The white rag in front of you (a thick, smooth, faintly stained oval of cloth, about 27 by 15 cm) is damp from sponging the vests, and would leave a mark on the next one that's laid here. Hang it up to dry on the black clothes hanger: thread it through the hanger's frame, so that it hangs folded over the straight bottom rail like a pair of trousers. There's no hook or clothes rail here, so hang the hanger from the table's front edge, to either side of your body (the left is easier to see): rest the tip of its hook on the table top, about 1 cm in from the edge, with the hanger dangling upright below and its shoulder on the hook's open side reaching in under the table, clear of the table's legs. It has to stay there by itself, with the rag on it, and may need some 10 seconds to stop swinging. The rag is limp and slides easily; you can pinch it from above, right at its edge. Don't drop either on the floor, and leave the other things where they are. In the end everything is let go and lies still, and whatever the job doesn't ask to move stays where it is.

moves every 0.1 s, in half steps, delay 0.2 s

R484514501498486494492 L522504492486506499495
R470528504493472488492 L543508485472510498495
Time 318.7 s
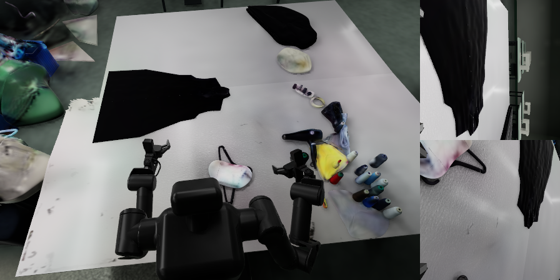C557 R581770394463558572589501545107e576755279 L414765430505523597600499495107e413768293

R464536503491468485486 L553496484470514498492
R464536503491468485490 L555496484468514498494e476484556
R462538503491466485486 L557500484468514496492e480482562
R462538505491466485491 L553502484470514498494
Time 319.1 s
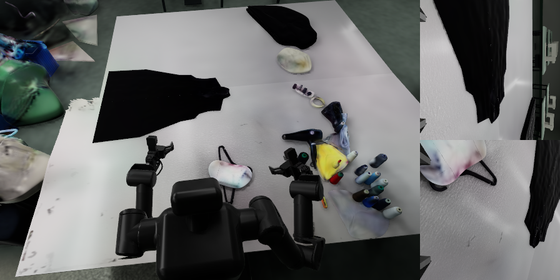C557 R576773395457563565581496558097e581752280 L421768427511540591599497490101e413767298

R462536503491466485486 L559506484470512498491
R464534505491466485491 L563510484468512498494
R464534505491468485486 L567514481468514496491e477466568
R464534505493468484490 L561518482468514496493
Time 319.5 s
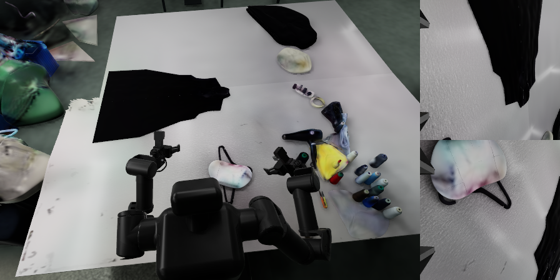C557 R568781396450571549565492576082e589747284 L432771422519561577598491482092e413764310

R478520504495480492494 L533518486476508500495e453466541
R480518503495482492491 L541522481474510500492e469466544
R474524504493474488492 L549528483472510498494
R476520504495478490494 L543524487478508500495
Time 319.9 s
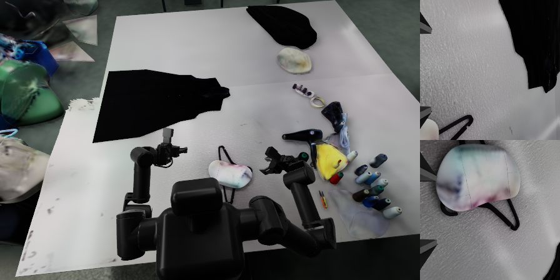C557 R562787396449578536548491588068e594743292 L444775418526574562596485477082e408758320

R480518505495482492490 L545524487480508499492e506482530
R476522504495478490491 L553530480476510498493e508480531
R478520506495478490494 L551532480478508500495
R478518506495480490491 L551534482480508499491
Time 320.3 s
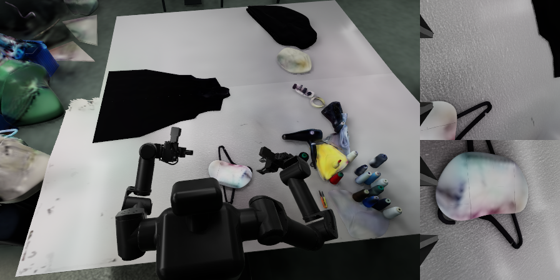C557 R557792397449583523531492595056e597740299 L454781414531584545594479474072e409753328

R478518506495478490492 L557538480478508498492e506480526
R476520504495476490494 L559540478478510498494e500476528
R488512505497488492500 L529526488488506501500
R486512505498488494491 L533526488488504501492
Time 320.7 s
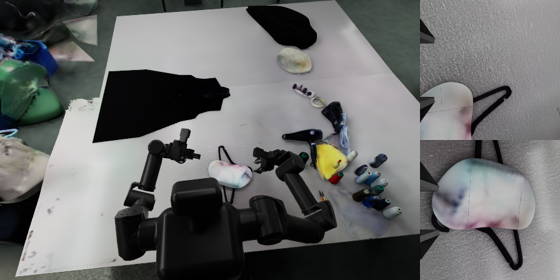C557 R553796397452586514518494598046e597739306 L465787410535588531592473472063e412751333

R482516503495482492492 L547534485484506499493
R478518504495480490494 L555540480484508499495e508478526
R484510505498486494500 L531526488490504501500e489478519
R486508505498488496491 L517524491492504503492
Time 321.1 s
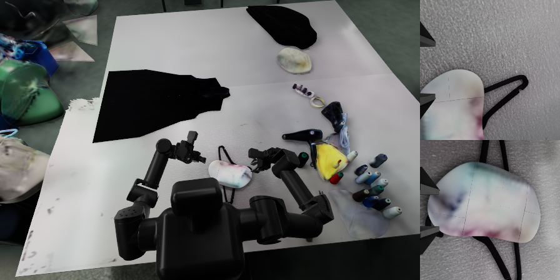C557 R550799398455589506506496600038e596739312 L473794407536591520591470471056e415748336

R488510503498490494492 L523524490492502501492
R486510503498490496494 L524522492494502500495
R488508503498492498500 L520518493e493482515
R492506503500494498500 L514514497496502500500e483478517
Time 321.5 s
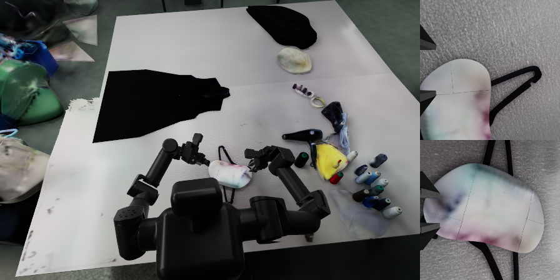C557 R547802398460591500496498600030e594739317 L480800404537592512590468471048e415745340

R492504501500494498500 L506514496
R494504500498494498500 L508508497
R494504502 L510508497498500500500
R496502502500498498500 L508508497e491482513
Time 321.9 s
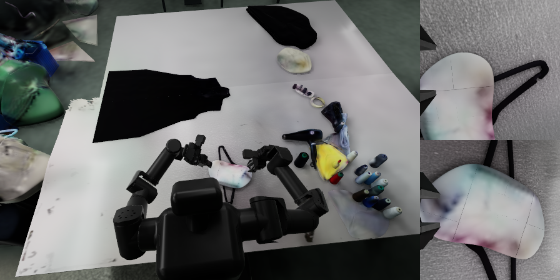C557 R546803398461592498492499600029e593740319 L482802403537592510590467471048e414743341

R496502500500496498500 L508508497498502500500e487478515
R494502500 L500508500
R494502500 L502506500498500502500
hold
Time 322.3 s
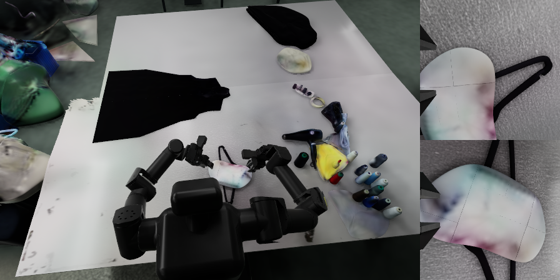C557 R545804399462593496489500599029e593740320 L485804402538592508589466471048e414741343

hold
hold
hold
L503528510498500498500
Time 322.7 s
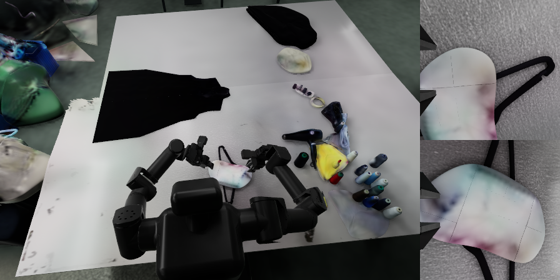C557 R544804399462593496489500599029e592740320 L485804402537593507590466471048e415740344

L505552518496498498500
L501548514
L501538512496500500500
L501536512496500498500
L499532512
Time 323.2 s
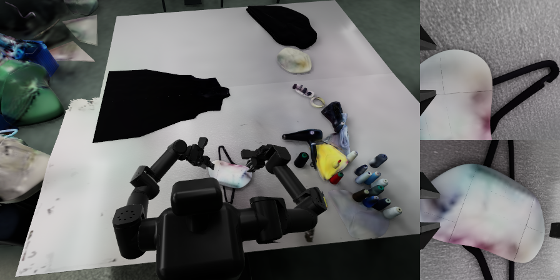C557 R544804399462593496489500599029e592740320 L486811404538592506589465472048e418739345

L499526508
L501520508498498500500
L500516506e509484511
L498514504e505488508
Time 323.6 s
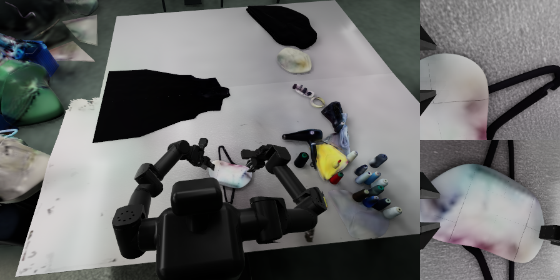C557 R544804399462593496489500599029e592740320 L487818407539592504589463473048e423736348

L492518503
L496518500
L500512500
L498508500
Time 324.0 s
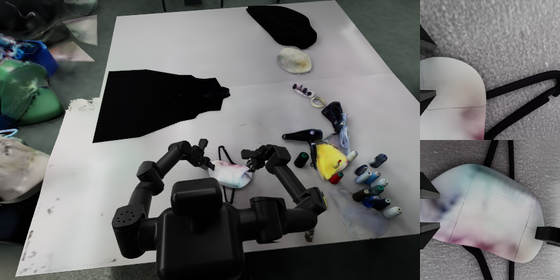C557 R544804399462593496489500599029e592740320 L487821407540592504589463474048e424735349

L498504500
L498504500500500500460
L498504500500500500460
L498504498500500502463
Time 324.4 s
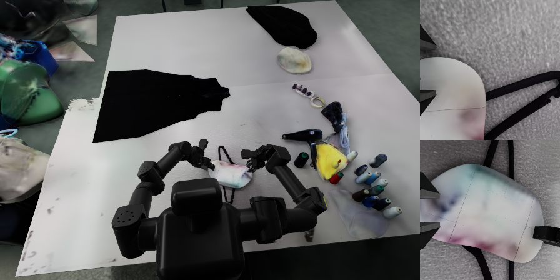C557 R544804399462593496489500599029e592740320 L487822407540592504589462474042e425735349

L498504498500500502482
L500502498500500500483
L500502498500500500483
hold
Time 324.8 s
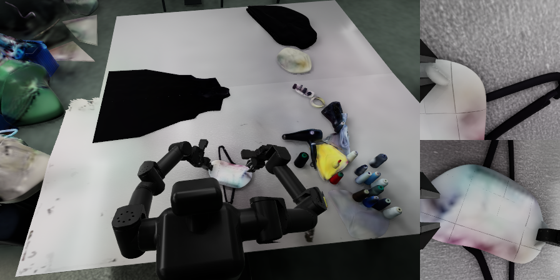C557 R544804399462593496489500599029e592740320 L487822407539592504589463474018e425735349

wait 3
L498490500
L498478500
L500458500
L504446500
L506430500500496498490
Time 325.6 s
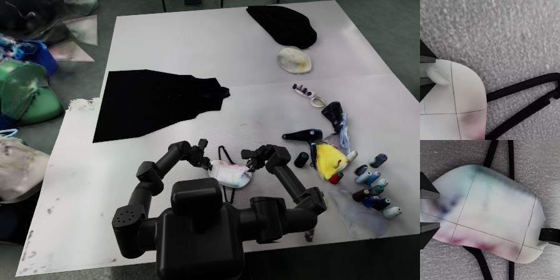C557 R544804399462593496489500599029e592740320 L486820407538592504590464474017e423735349

L508418497500492498490
L510402497502490496490
L512392497502490498490
L516388497502488498490e472496496
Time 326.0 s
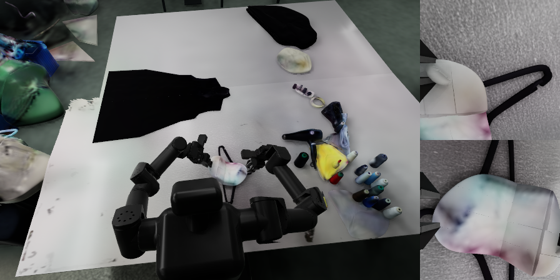C557 R544804399462593496489500599029e592740320 L486806406537593505591465478016e418736347

L520386495502486498490e470490500
L519392491502486502490
L527394486502486500490
L529404486502488498490
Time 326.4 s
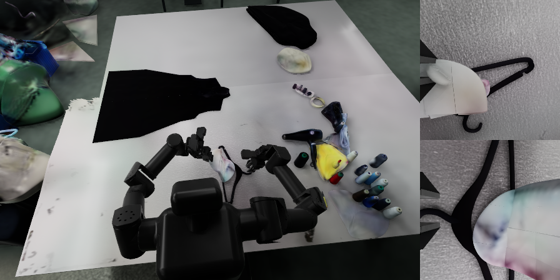C557 R544804399462593496489500599029e592740320 L488785405536593509593465488016e412736346

L529416486502490498490e485470515
L527432486502492500490e483462519
L519444489504494504490
L519462489
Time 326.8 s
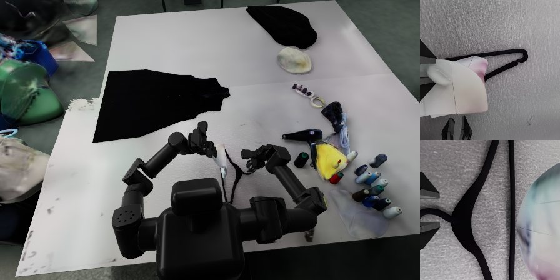C557 R544804399462593496489500599029e592740320 L493767402535593512594465497016e411734347

L519470489e491470515
L512480495e487472513
L500490502
hold
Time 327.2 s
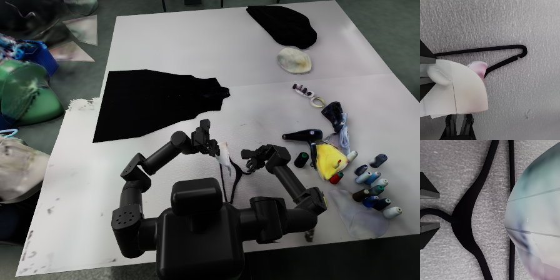C557 R544804399462593496489500599029e592740320 L497760400534593514594466499016e410730350

L502496500
L502496500
L502496500
L502496500
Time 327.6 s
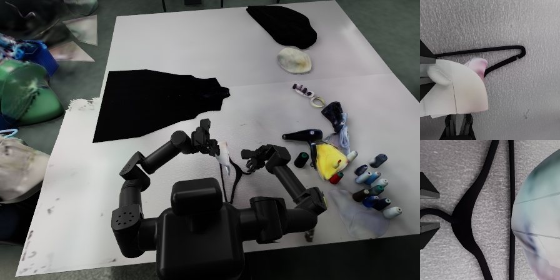C557 R544804399462593496489500599029e592740320 L497760400533593514594467498016e409728350

hold
hold
hold
hold
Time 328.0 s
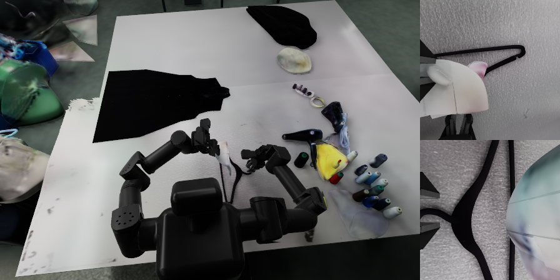C557 R544804399462593496489500599029e592740320 L497760400533593514594466498016e409728350

hold
hold
hold
hold
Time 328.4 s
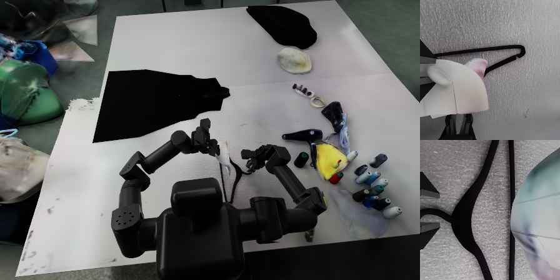C557 R544804399462593496489500599029e592740320 L497760400534593514594466498016e409728350

hold
hold
hold
hold
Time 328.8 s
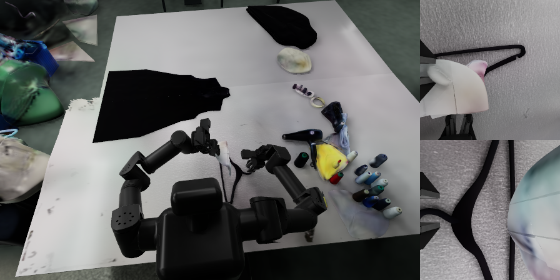C557 R544804399462593496489500599029e592740320 L497760400534593514594466498016e409728350

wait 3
R502530502
R502558502
R500558498
R500546498
R502538502
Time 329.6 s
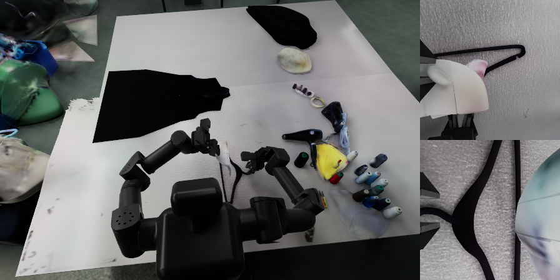C557 R544811399462593496488500599029e590742320 L497760400534593514594466498016e409728350

R502536500
R502528502
R502524502
R500520502
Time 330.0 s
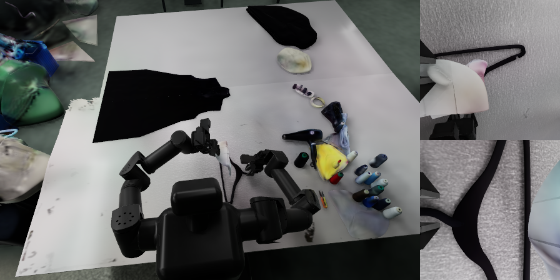C557 R545818399462593495488500599029e588744321 L497760400534593514594466498015e409728350

R500512500
R500508500
R502510502
R500512502
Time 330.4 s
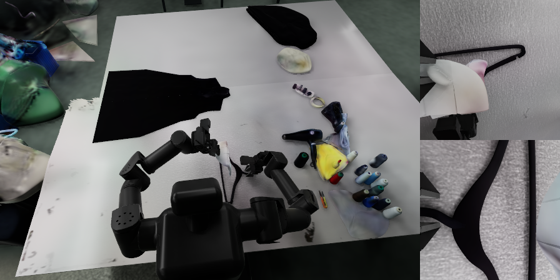C557 R545821399462593495489500599029e587745322 L497760400534593514594466498015e409728350

R500510500
R500508500
R500508500
R500508500
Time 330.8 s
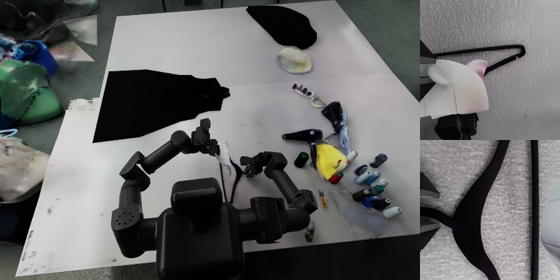C557 R545823399462593495489500599029e586746322 L497760400534593514594466498015e409728350

R500506500500502498471
R502504498500502498471
R502506496500500500482
R502508494498500500490
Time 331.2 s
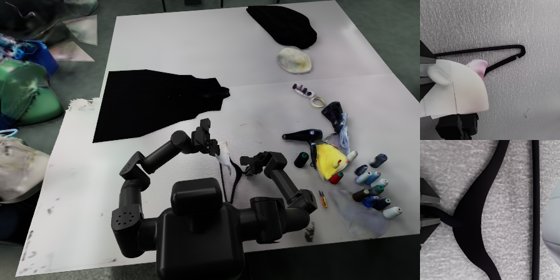C557 R545823400463593496489500599015e586746322 L497760400534593514594466498015e409728350

R502508494498500498490
R502508494498500498490
R502506494
R502506494
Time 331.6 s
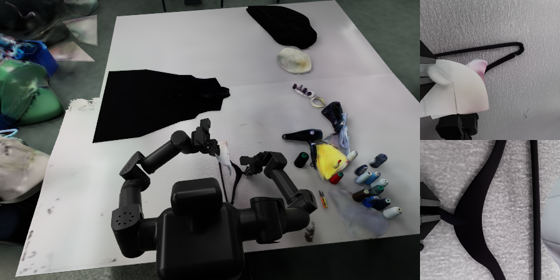C557 R544823400462593496489499599011e586746322 L497760400534593514594466498015e409728350

R502508494
R502508494
R502506494
R502506494
R502508494
R502508494
R502506494
R502506494
R502506494
R502508494
R502508494
R495490492
R487474489
R477460486500504500490
R471456488502510500490
R479474489500506500490
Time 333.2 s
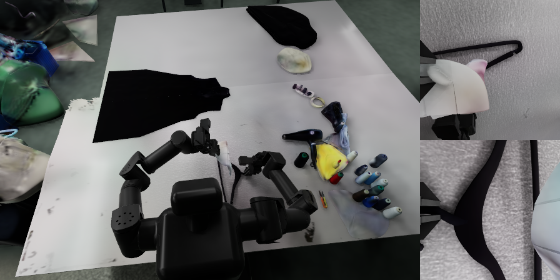C557 R543822398463593495489501599011e586746321 L497760400534593514594466498015e409728350

R494490496
R502498502
R502498502
R502498502
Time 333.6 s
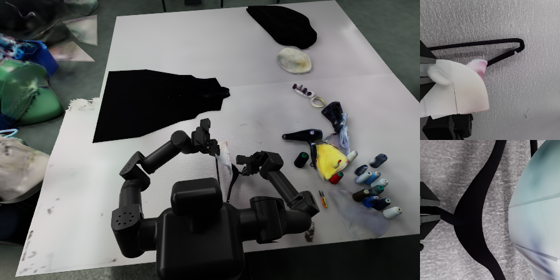C557 R539816396463593497493501600011e587746319 L497760400534593514594466498015e409728350

R502498502
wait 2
R500486502501500510490 L500506500
R498476500501500518490 L500512500
R504472502501502520490 L498520500e484482505
R502474500499502520490 L496524500e478474508
R502474502499502520490 L470528500
R500474500500502522490 L456534495
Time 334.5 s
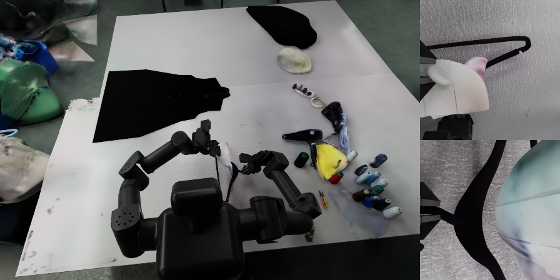C557 R538811397451587497493500600011e589745317 L497762399535593514594465498015e407727350

R502474500499502520490 L437538494
R502478500499502518490 L433536493500500498490e436490476
R500484500501502514490 L446526496e445484482
R498484498501502514490 L450534496500498496490
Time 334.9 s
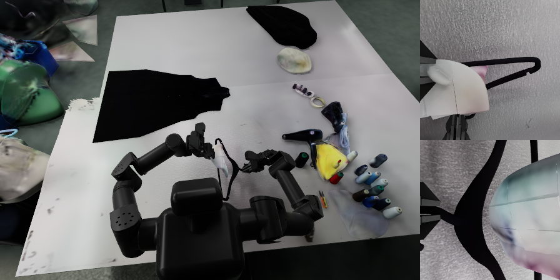C557 R538806397439579497494499600011e589745316 L489768399535593514594465498015e400726348

R496480498499500516490 L453546493499498488490
R498484500499500514490 L456548495499496492490
R498492502500500506490 L466552494499496488490
L474560494501496482490
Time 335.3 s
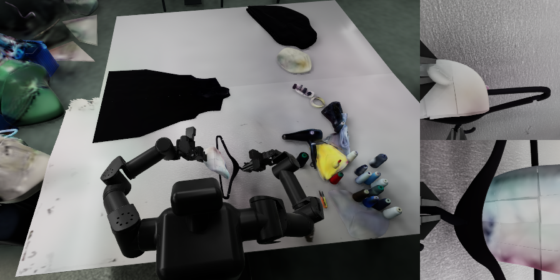C557 R538802397432573498495498600011e590745315 L480774398539591515592460499015e390726343

L470560496499494486490
L472558494499494486490
L472564496501496482490
L470560494499496486490
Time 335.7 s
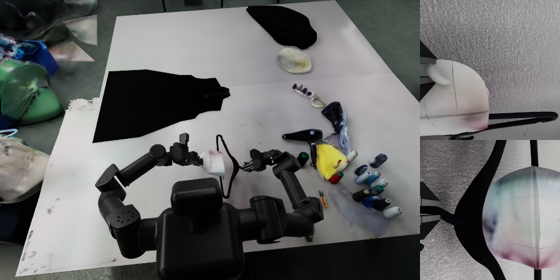C557 R538801397430572498495498600011e589746315 L475785398550585517586449501015e384731336

L482534495498496496490
L492512499
L496504502498500500523
L498502500500500500523
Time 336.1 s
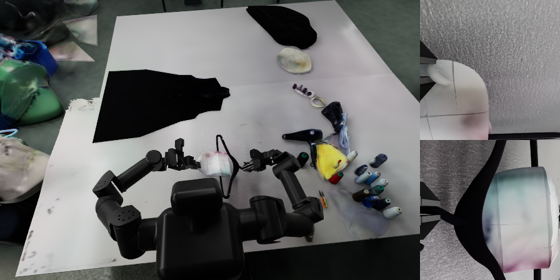C557 R538801397430572498495498600011e589746315 L471793397556581518582443503015e381733331

L498500502500500500519
L498500500500500500505
L496502500
hold
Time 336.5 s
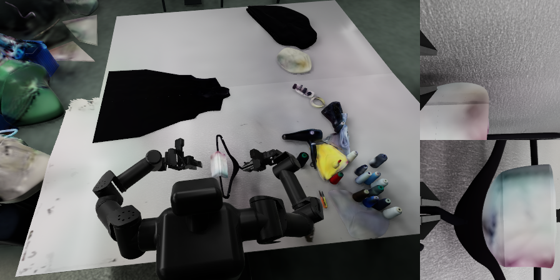C557 R538801397430571498495498600011e589746315 L471793397556581518582443503036e381733331

hold
L482478497500500500506
L464454497500500500506
L458444501
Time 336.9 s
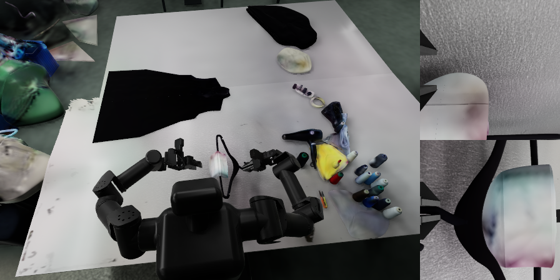C557 R537801397430571498495498600011e589746315 L470793397556581518582443503037e381733331

L474462502
L480470499502500500506
L480470497500500500506
L478470500
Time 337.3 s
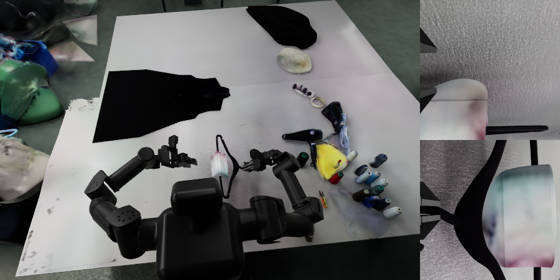C557 R537801397430571498495498600011e589746315 L464785397556581518582443503042e376729329

L484476499e491496493
L488480499e496500494
L492486499
L492490499
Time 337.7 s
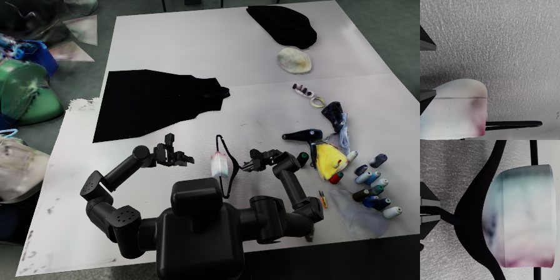C557 R537801397430571498495498600011e589746315 L459780396556581518582443503047e373727327

L494490496
L494490498
L494488500
L494490500
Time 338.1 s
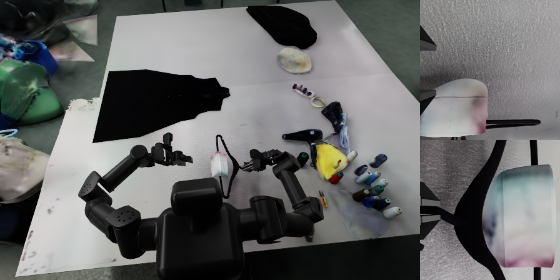C557 R537801397430571498495498600011e589746315 L458778396556581518582443504047e372726326

L496490500
L500494498
hold
hold
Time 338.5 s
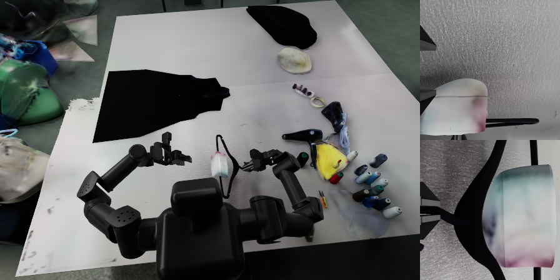C557 R537801397430571498495498600011e589746315 L457776396556581518582443504047e372726326

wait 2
R508496471500498498490
R516490443500496496490
R527492426500494494490
R519496453
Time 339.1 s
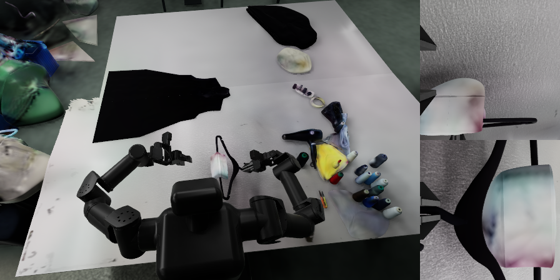C557 R538800394430572497494498600011e591745312 L457776396556581518582443503047e372725326

R517496453500496496490
R518490441502496494490
R525490426499494492490
R517496451
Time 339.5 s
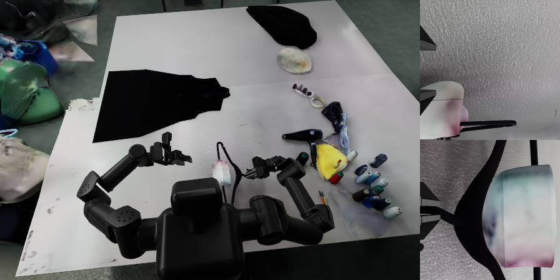C557 R541799384432573495491498600011e596741304 L457776396556581518582443503047e372725326

R517496453500496496490
R518492439502496496490
R523490426500494494490
R517496451500496494490
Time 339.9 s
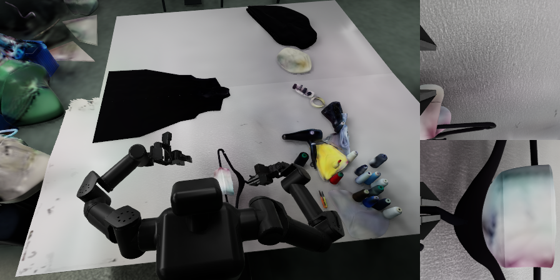C557 R544797372435576494487497599011e600735294 L457776396556581518582443503047e372725326

R517494453500496494490
R520490438500494494490
R521490426500494494490
R515496451
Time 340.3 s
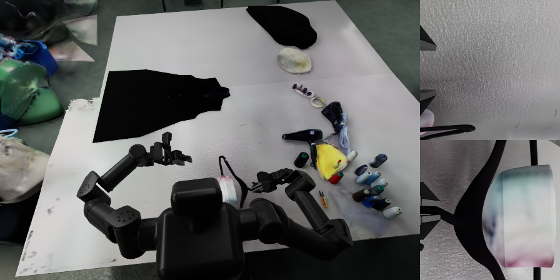C557 R547795362438578492484497599011e603730286 L457776396556581518582443503047e372725326

R515496451500496496490
R520492438500494494490
R523490426500496494490
R515494453
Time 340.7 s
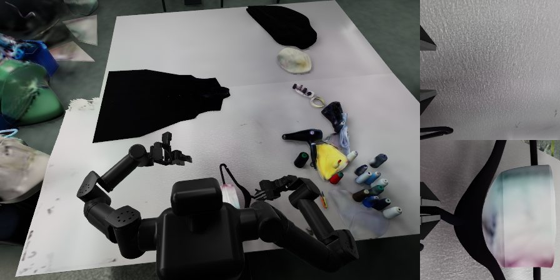C557 R551793349442581490480497598011e602726275 L457776396556581518582443503047e372725326

R517494453500496496490
R522490440500494494490
R525490428499496492490
R517494453
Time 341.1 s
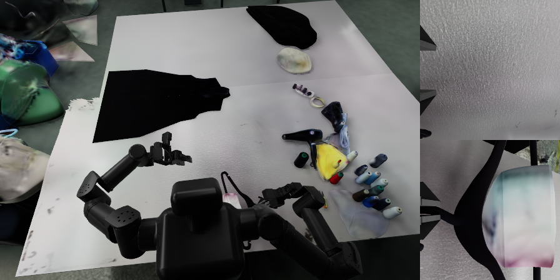C557 R554791338445583489477498597011e599722264 L457776396556581518582443503047e372725326

R519494453500496496490
R524490442502494494490
R529490430501496492490
R519494455
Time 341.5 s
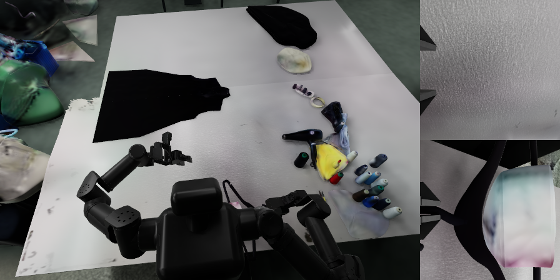C557 R558790328448585488473498596011e595718255 L457776396556581518582443503047e372725326

R521494454500498494490
R526492442501494492490
R531490430501496492490
R521494454
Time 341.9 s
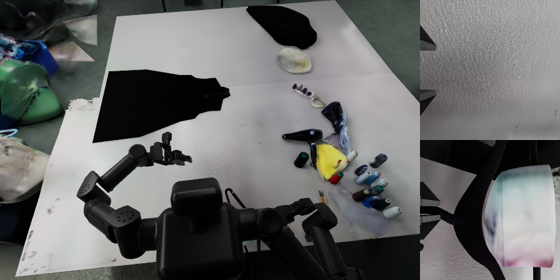C557 R562788319452587488471497596011e591713247 L457776396556581518582443503047e372725326

R523494454500498494490
R528490442501496492490
R533490431501496490490
R521494456502498494490
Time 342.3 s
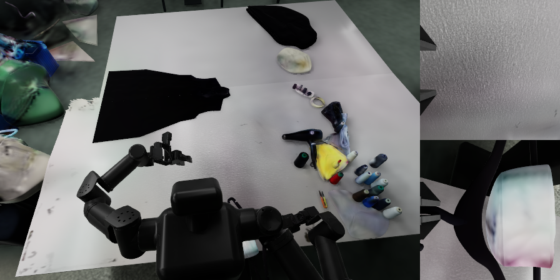C557 R567786306457589488467497595011e584706239 L457776396556581518582443503047e372725326

R525494458502500494490
R534492445501500492490
R541490433501500490490
R527494458501500492490e485460489
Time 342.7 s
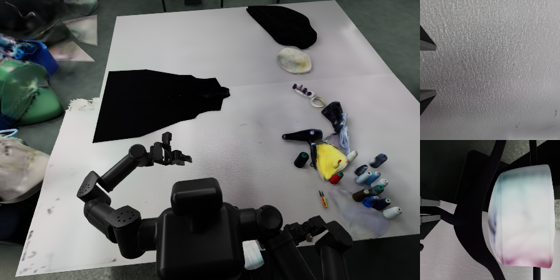C557 R572785296461592489465497594011e578701234 L457776396556581518582443503047e372725326

R533494462501502492490e487460491
R545492453501502488490
R554492444501506486490
R534494466501504492490
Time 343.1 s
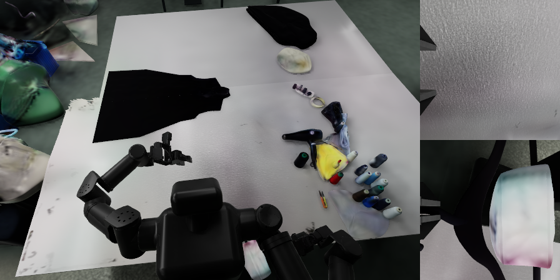C557 R577784288466593490465497594011e574695231 L457776396556581518582443503047e372725326

R540494469503506490490e490472497
R554494464505508486490e488470495
R567492449501510484490
R540494471501506490490
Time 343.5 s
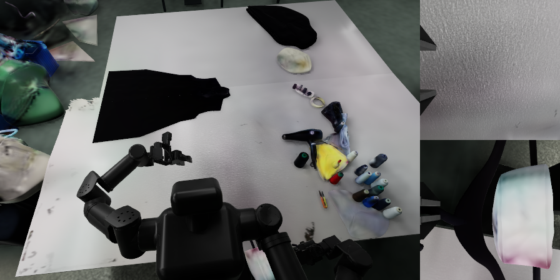C557 R587783280474597494468497595011e569691228 L457776396556581518582443503047e372725326

R542496473503506490490
R554498468505508486490e488490497
R561498462505512484490e488486497
R540496471501508490490
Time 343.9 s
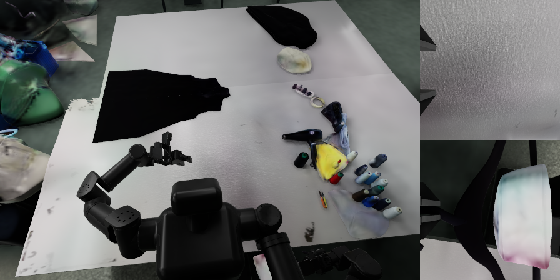C557 R597782273483598498473498596011e565690227 L457776396556581518582443503047e372725326

R530500474501504490490
R528504474503502490490
R526504476503504490490e488496497
R523504482503504492490e494484498
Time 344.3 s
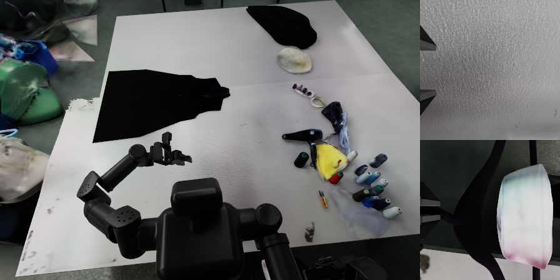C557 R605782267490600500476498597011e563689226 L457776396556581518582443503047e372725326

R517502483502502494490
R513502485
R511500489500502496490
R509500491e500480502
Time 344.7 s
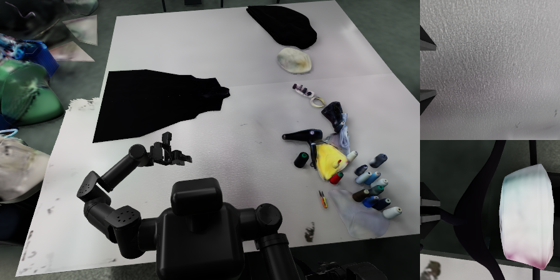C557 R609783264496600502478497598011e561689226 L457776396556581518582443503047e372725326

R509500491502502496490e502472502
R507500487
R507502489500500496490
R508502493
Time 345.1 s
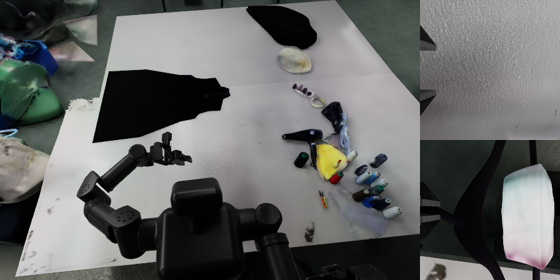C557 R611783262499600503480496598011e561686226 L457776396556581518582443503047e372725326

R504500498e506480504
Re508478505
R500498496
hold
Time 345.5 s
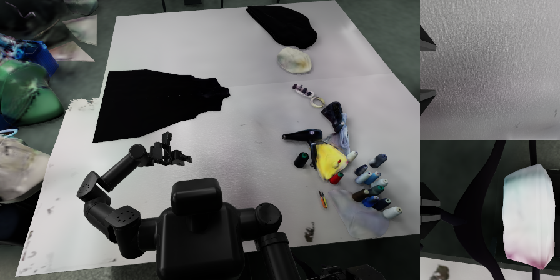C557 R612784261501600504480496598011e560685226 L457776396556581518582443503047e372725326

hold
hold
hold
hold
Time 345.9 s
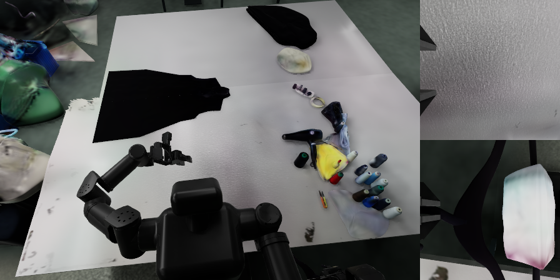C557 R612784261501600503480497598011e561684226 L457776396556581518582443503047e372725326

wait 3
R519512479503500492490
R537524459505500482490
R543530449504502478490
R528522470505502486490e488492497
R526522466505500488490e496480500
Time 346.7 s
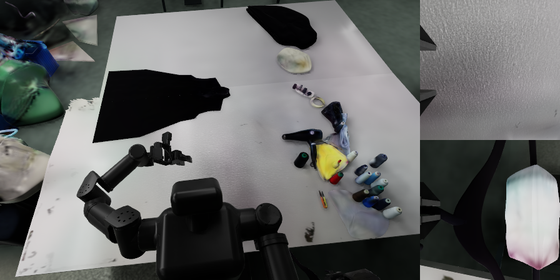C557 R618787255509599505478497598011e558686225 L457776396556581518582443503047e372725326

R535526451503498482490
R538530445503500480490
R521522460503502488490e502484502
R526526466503500486490e506492504
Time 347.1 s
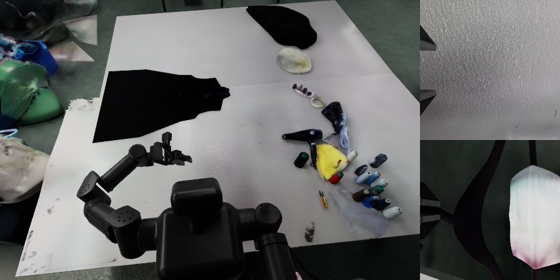C557 R626791248522597509477496597011e556686225 L457776396556581518582443503047e372725326

R537536461503498482490
R539546459505498480490
R524532476505500488490e512512503
R523540488507500489490e526510506
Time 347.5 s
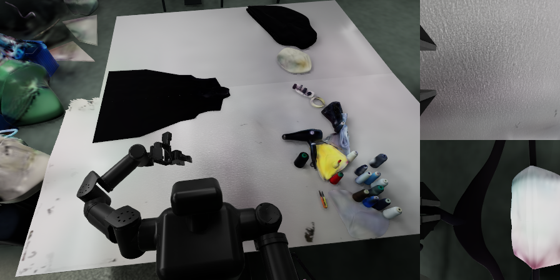C557 R632796241532594512475497597010e556686225 L457776396556581518582443503047e372725326

R535550489505494486490
R535564489505494484490
R522544498505496490490e527528508
R521544513507496489490e533526512
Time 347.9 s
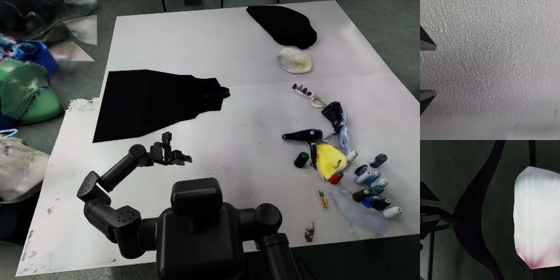C557 R640805237544588517472495596010e560692225 L457776396556581518582443503047e372725326

R527552518507494485490
R528564526511494483490
R518544523509498489490
R513534535511502487490e515534513
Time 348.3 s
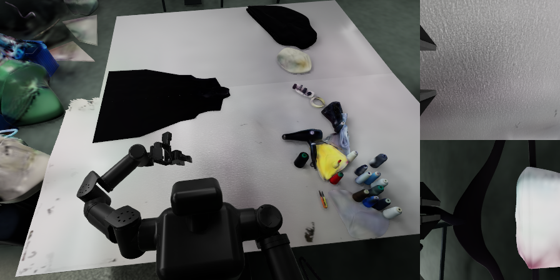C557 R647814240552582524468493594010e564701227 L457776396556581518582443503047e372725326

R518530553517502479490e513542515
R506536554515500483490
R500530558515500485490
R501520566517500481490
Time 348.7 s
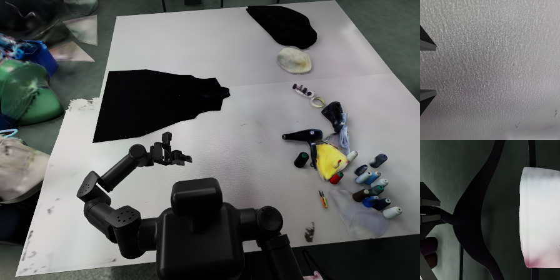C557 R651821248562572531467489594010e566711230 L457776396556581518582443503047e372725326

R499520566517500481490e501546518
R495518567515500481490e508542522
R491518573511496481490
R489516573513496483490
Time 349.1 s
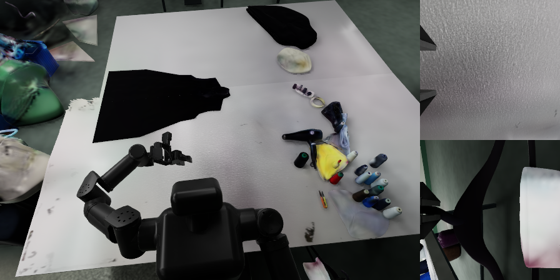C557 R652824260571559538464483592010e564721233 L457776396556581518582443503047e372725326

R493512547509498489490
R493510537507498491490e511524519
R494506534507498489490e516522521
R491510541505496492490
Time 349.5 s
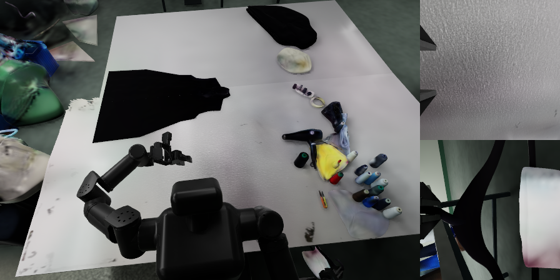C557 R651826272576548544460481590010e564729237 L457776396556581518582443503047e372725326

R494508532506498494490
R498504524506500494490
R497504518504500494490
R495506514e515508513
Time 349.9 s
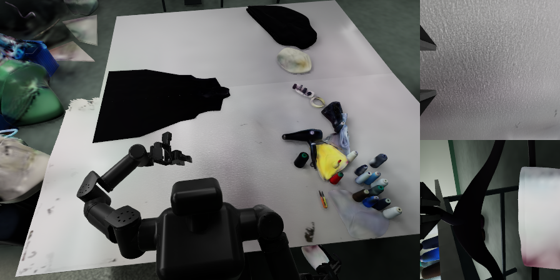C557 R651826279578541547457480588010e566733240 L457776396556581518582443503047e372725326

R495504512502500498490e519502513
R495504516502496498490
R497504510
R499502512502500496490
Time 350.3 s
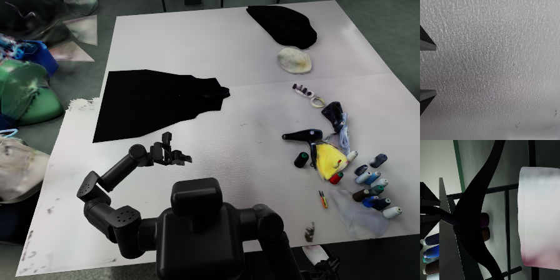C557 R650827281579538548457480588010e567735242 L457776396556581518582443503047e372725326

R499502510
R496504506e509504507
R498502502e510498505
hold
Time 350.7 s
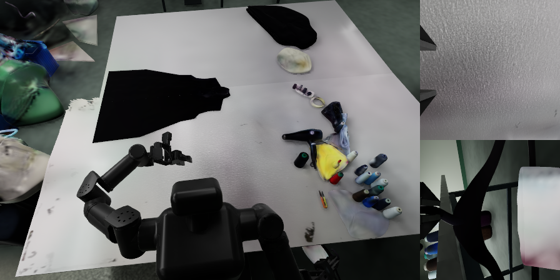C557 R650827283580536549456480587010e567736243 L457776396556581518582443503047e372725326

hold
hold
hold
hold
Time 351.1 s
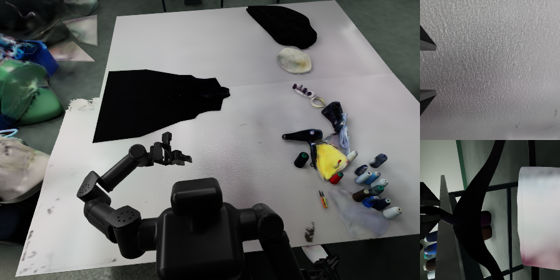C557 R650827284580536549456480587010e568736244 L457776396556581518582443503047e372725326

hold
R493502517
R490504531502500498490
R489504537
R494504523
R495502518
R497502520e517500509
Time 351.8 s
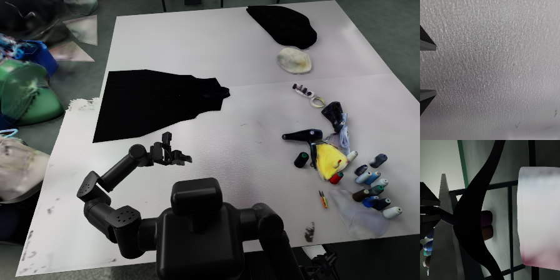C557 R648828288580535548456480587010e568737245 L457776396556581518582443503047e372725326

R498502522e519500511
R495502520
R495502514
R499500512
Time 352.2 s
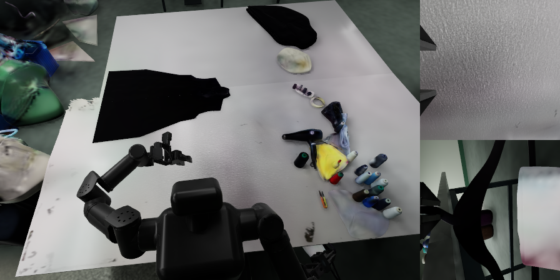C557 R648828291580535549456480587010e571737246 L457776396556581518582443503047e372725326

R499504510
R499506508
R498508506
R498510504
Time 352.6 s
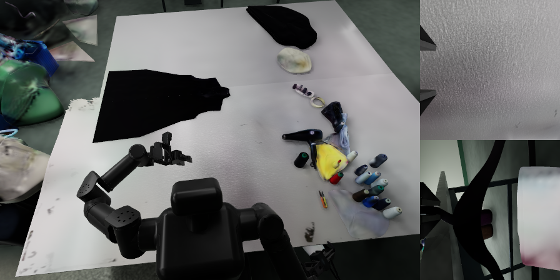C557 R648828293580535549456479587010e571738247 L457776396556581518582443503047e372725326

R498508502
R498504500
R496504500
R496504500
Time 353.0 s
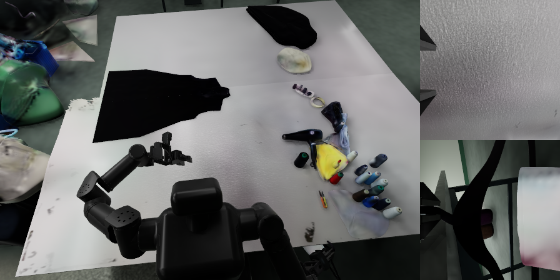C557 R648829293580534549456480587010e571739248 L457776396556581518582443503047e372725326

R496504498
R496504498
R496504500
R498504500
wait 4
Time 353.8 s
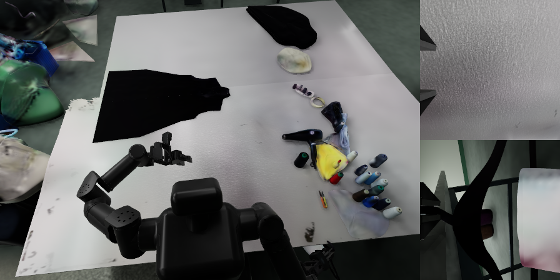C557 R648829293580534549456479587010e571739248 L457776396556581518582443503047e372725326

hold
hold
hold
hold
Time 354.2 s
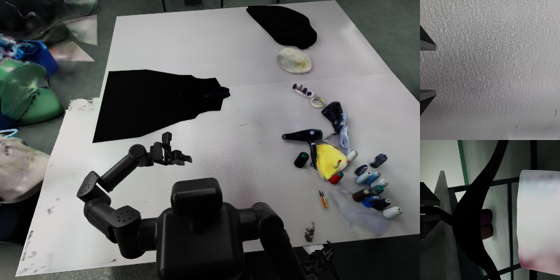C557 R648830293580535549456479587010e571739248 L457776396556581518582443503047e372725326

hold
R500500500500500500515
R500500500500500500515
R500498500500500500512
R504494502
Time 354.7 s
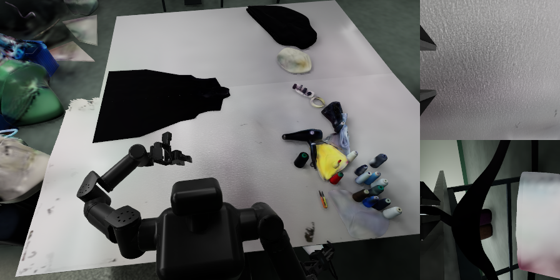C557 R647830293580535549456479587016e571739248 L457776396556581518582443503047e372725326

R504496500
R504496500
R502496500
R483488489
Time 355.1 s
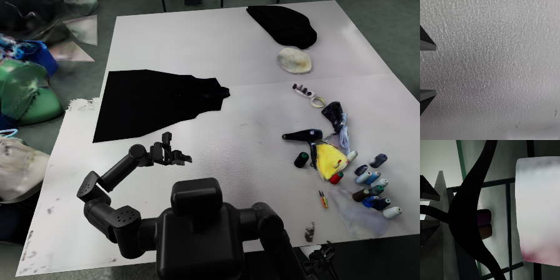C557 R647830293580535549456479587023e570739247 L457776396556581518582443503047e372725326

R464482478
R449478461
R447474458
R453474459
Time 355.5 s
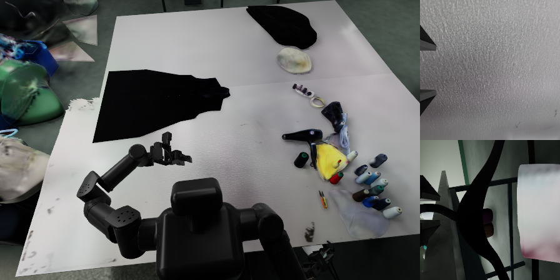C557 R643827291580534549455479587023e569736245 L457776396556581518582443503047e372725326

R470486476e505478488
R477488480e512482493
R475486486
R475488480
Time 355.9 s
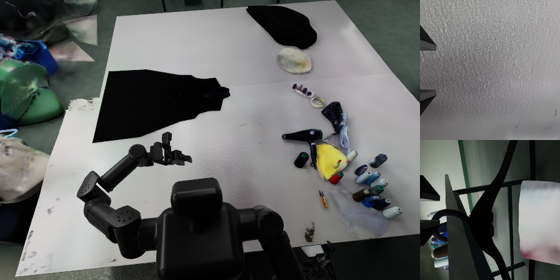C557 R636822285580534549456479587023e567731239 L457776396556581518582443503047e372725326

R479488483
R483492485
R487494487
R487496491e512494501
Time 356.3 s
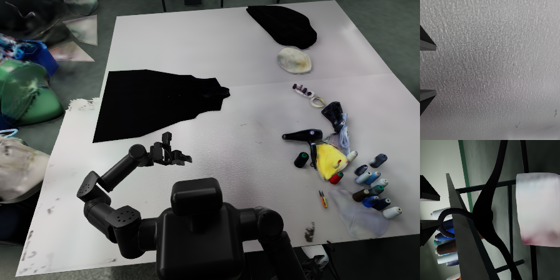C557 R632820282580535549455479587023e568728238 L457776396556581518582443503047e372725326

R487496493e514494503
R488498497
R489496493
R491494493
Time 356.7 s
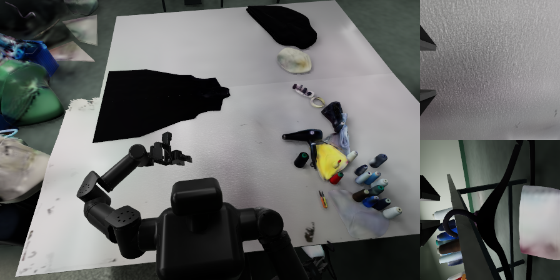C557 R630818280580535549456479587023e569726237 L457776396556581518582443503047e372725326

R494498494
R496500496
R496500496
R496500496
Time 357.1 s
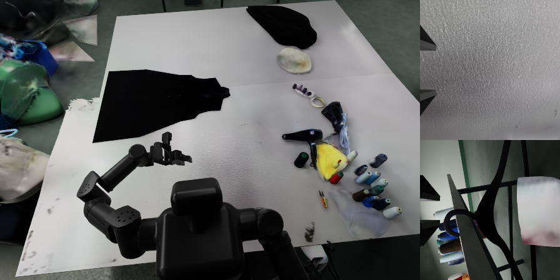C557 R629818280580535549456479587023e569725237 L457776396556581518582443503047e372725326

R496502498
hold
hold
hold
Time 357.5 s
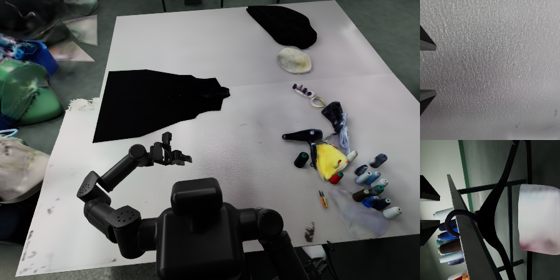C557 R629818279580535549456479587023e569725237 L457776396556581518582443503047e372725326

hold
hold
hold
hold
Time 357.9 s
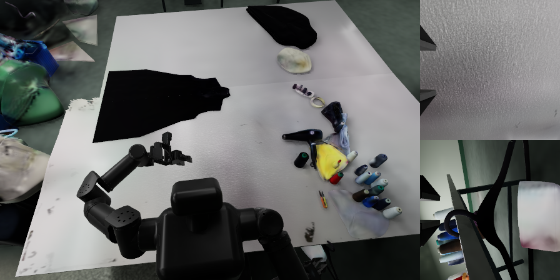C557 R629818279580535549456479587023e568725236 L457776396556581518582443503047e372725326

hold
hold
hold
hold
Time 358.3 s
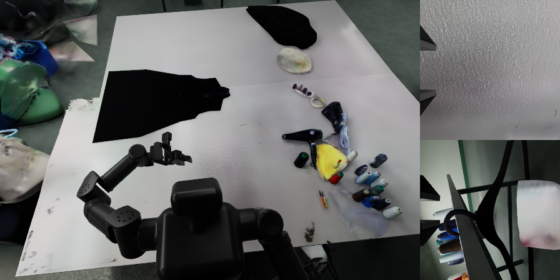C557 R629818279580535549456479587023e568725236 L457776396556581518582443503047e372725326

hold
hold
hold
hold
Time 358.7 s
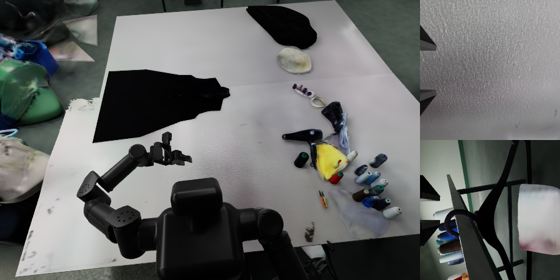C557 R629818279580535549456479587023e568725237 L457776396556581518582443503047e372725326

hold
hold
hold
hold
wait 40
done
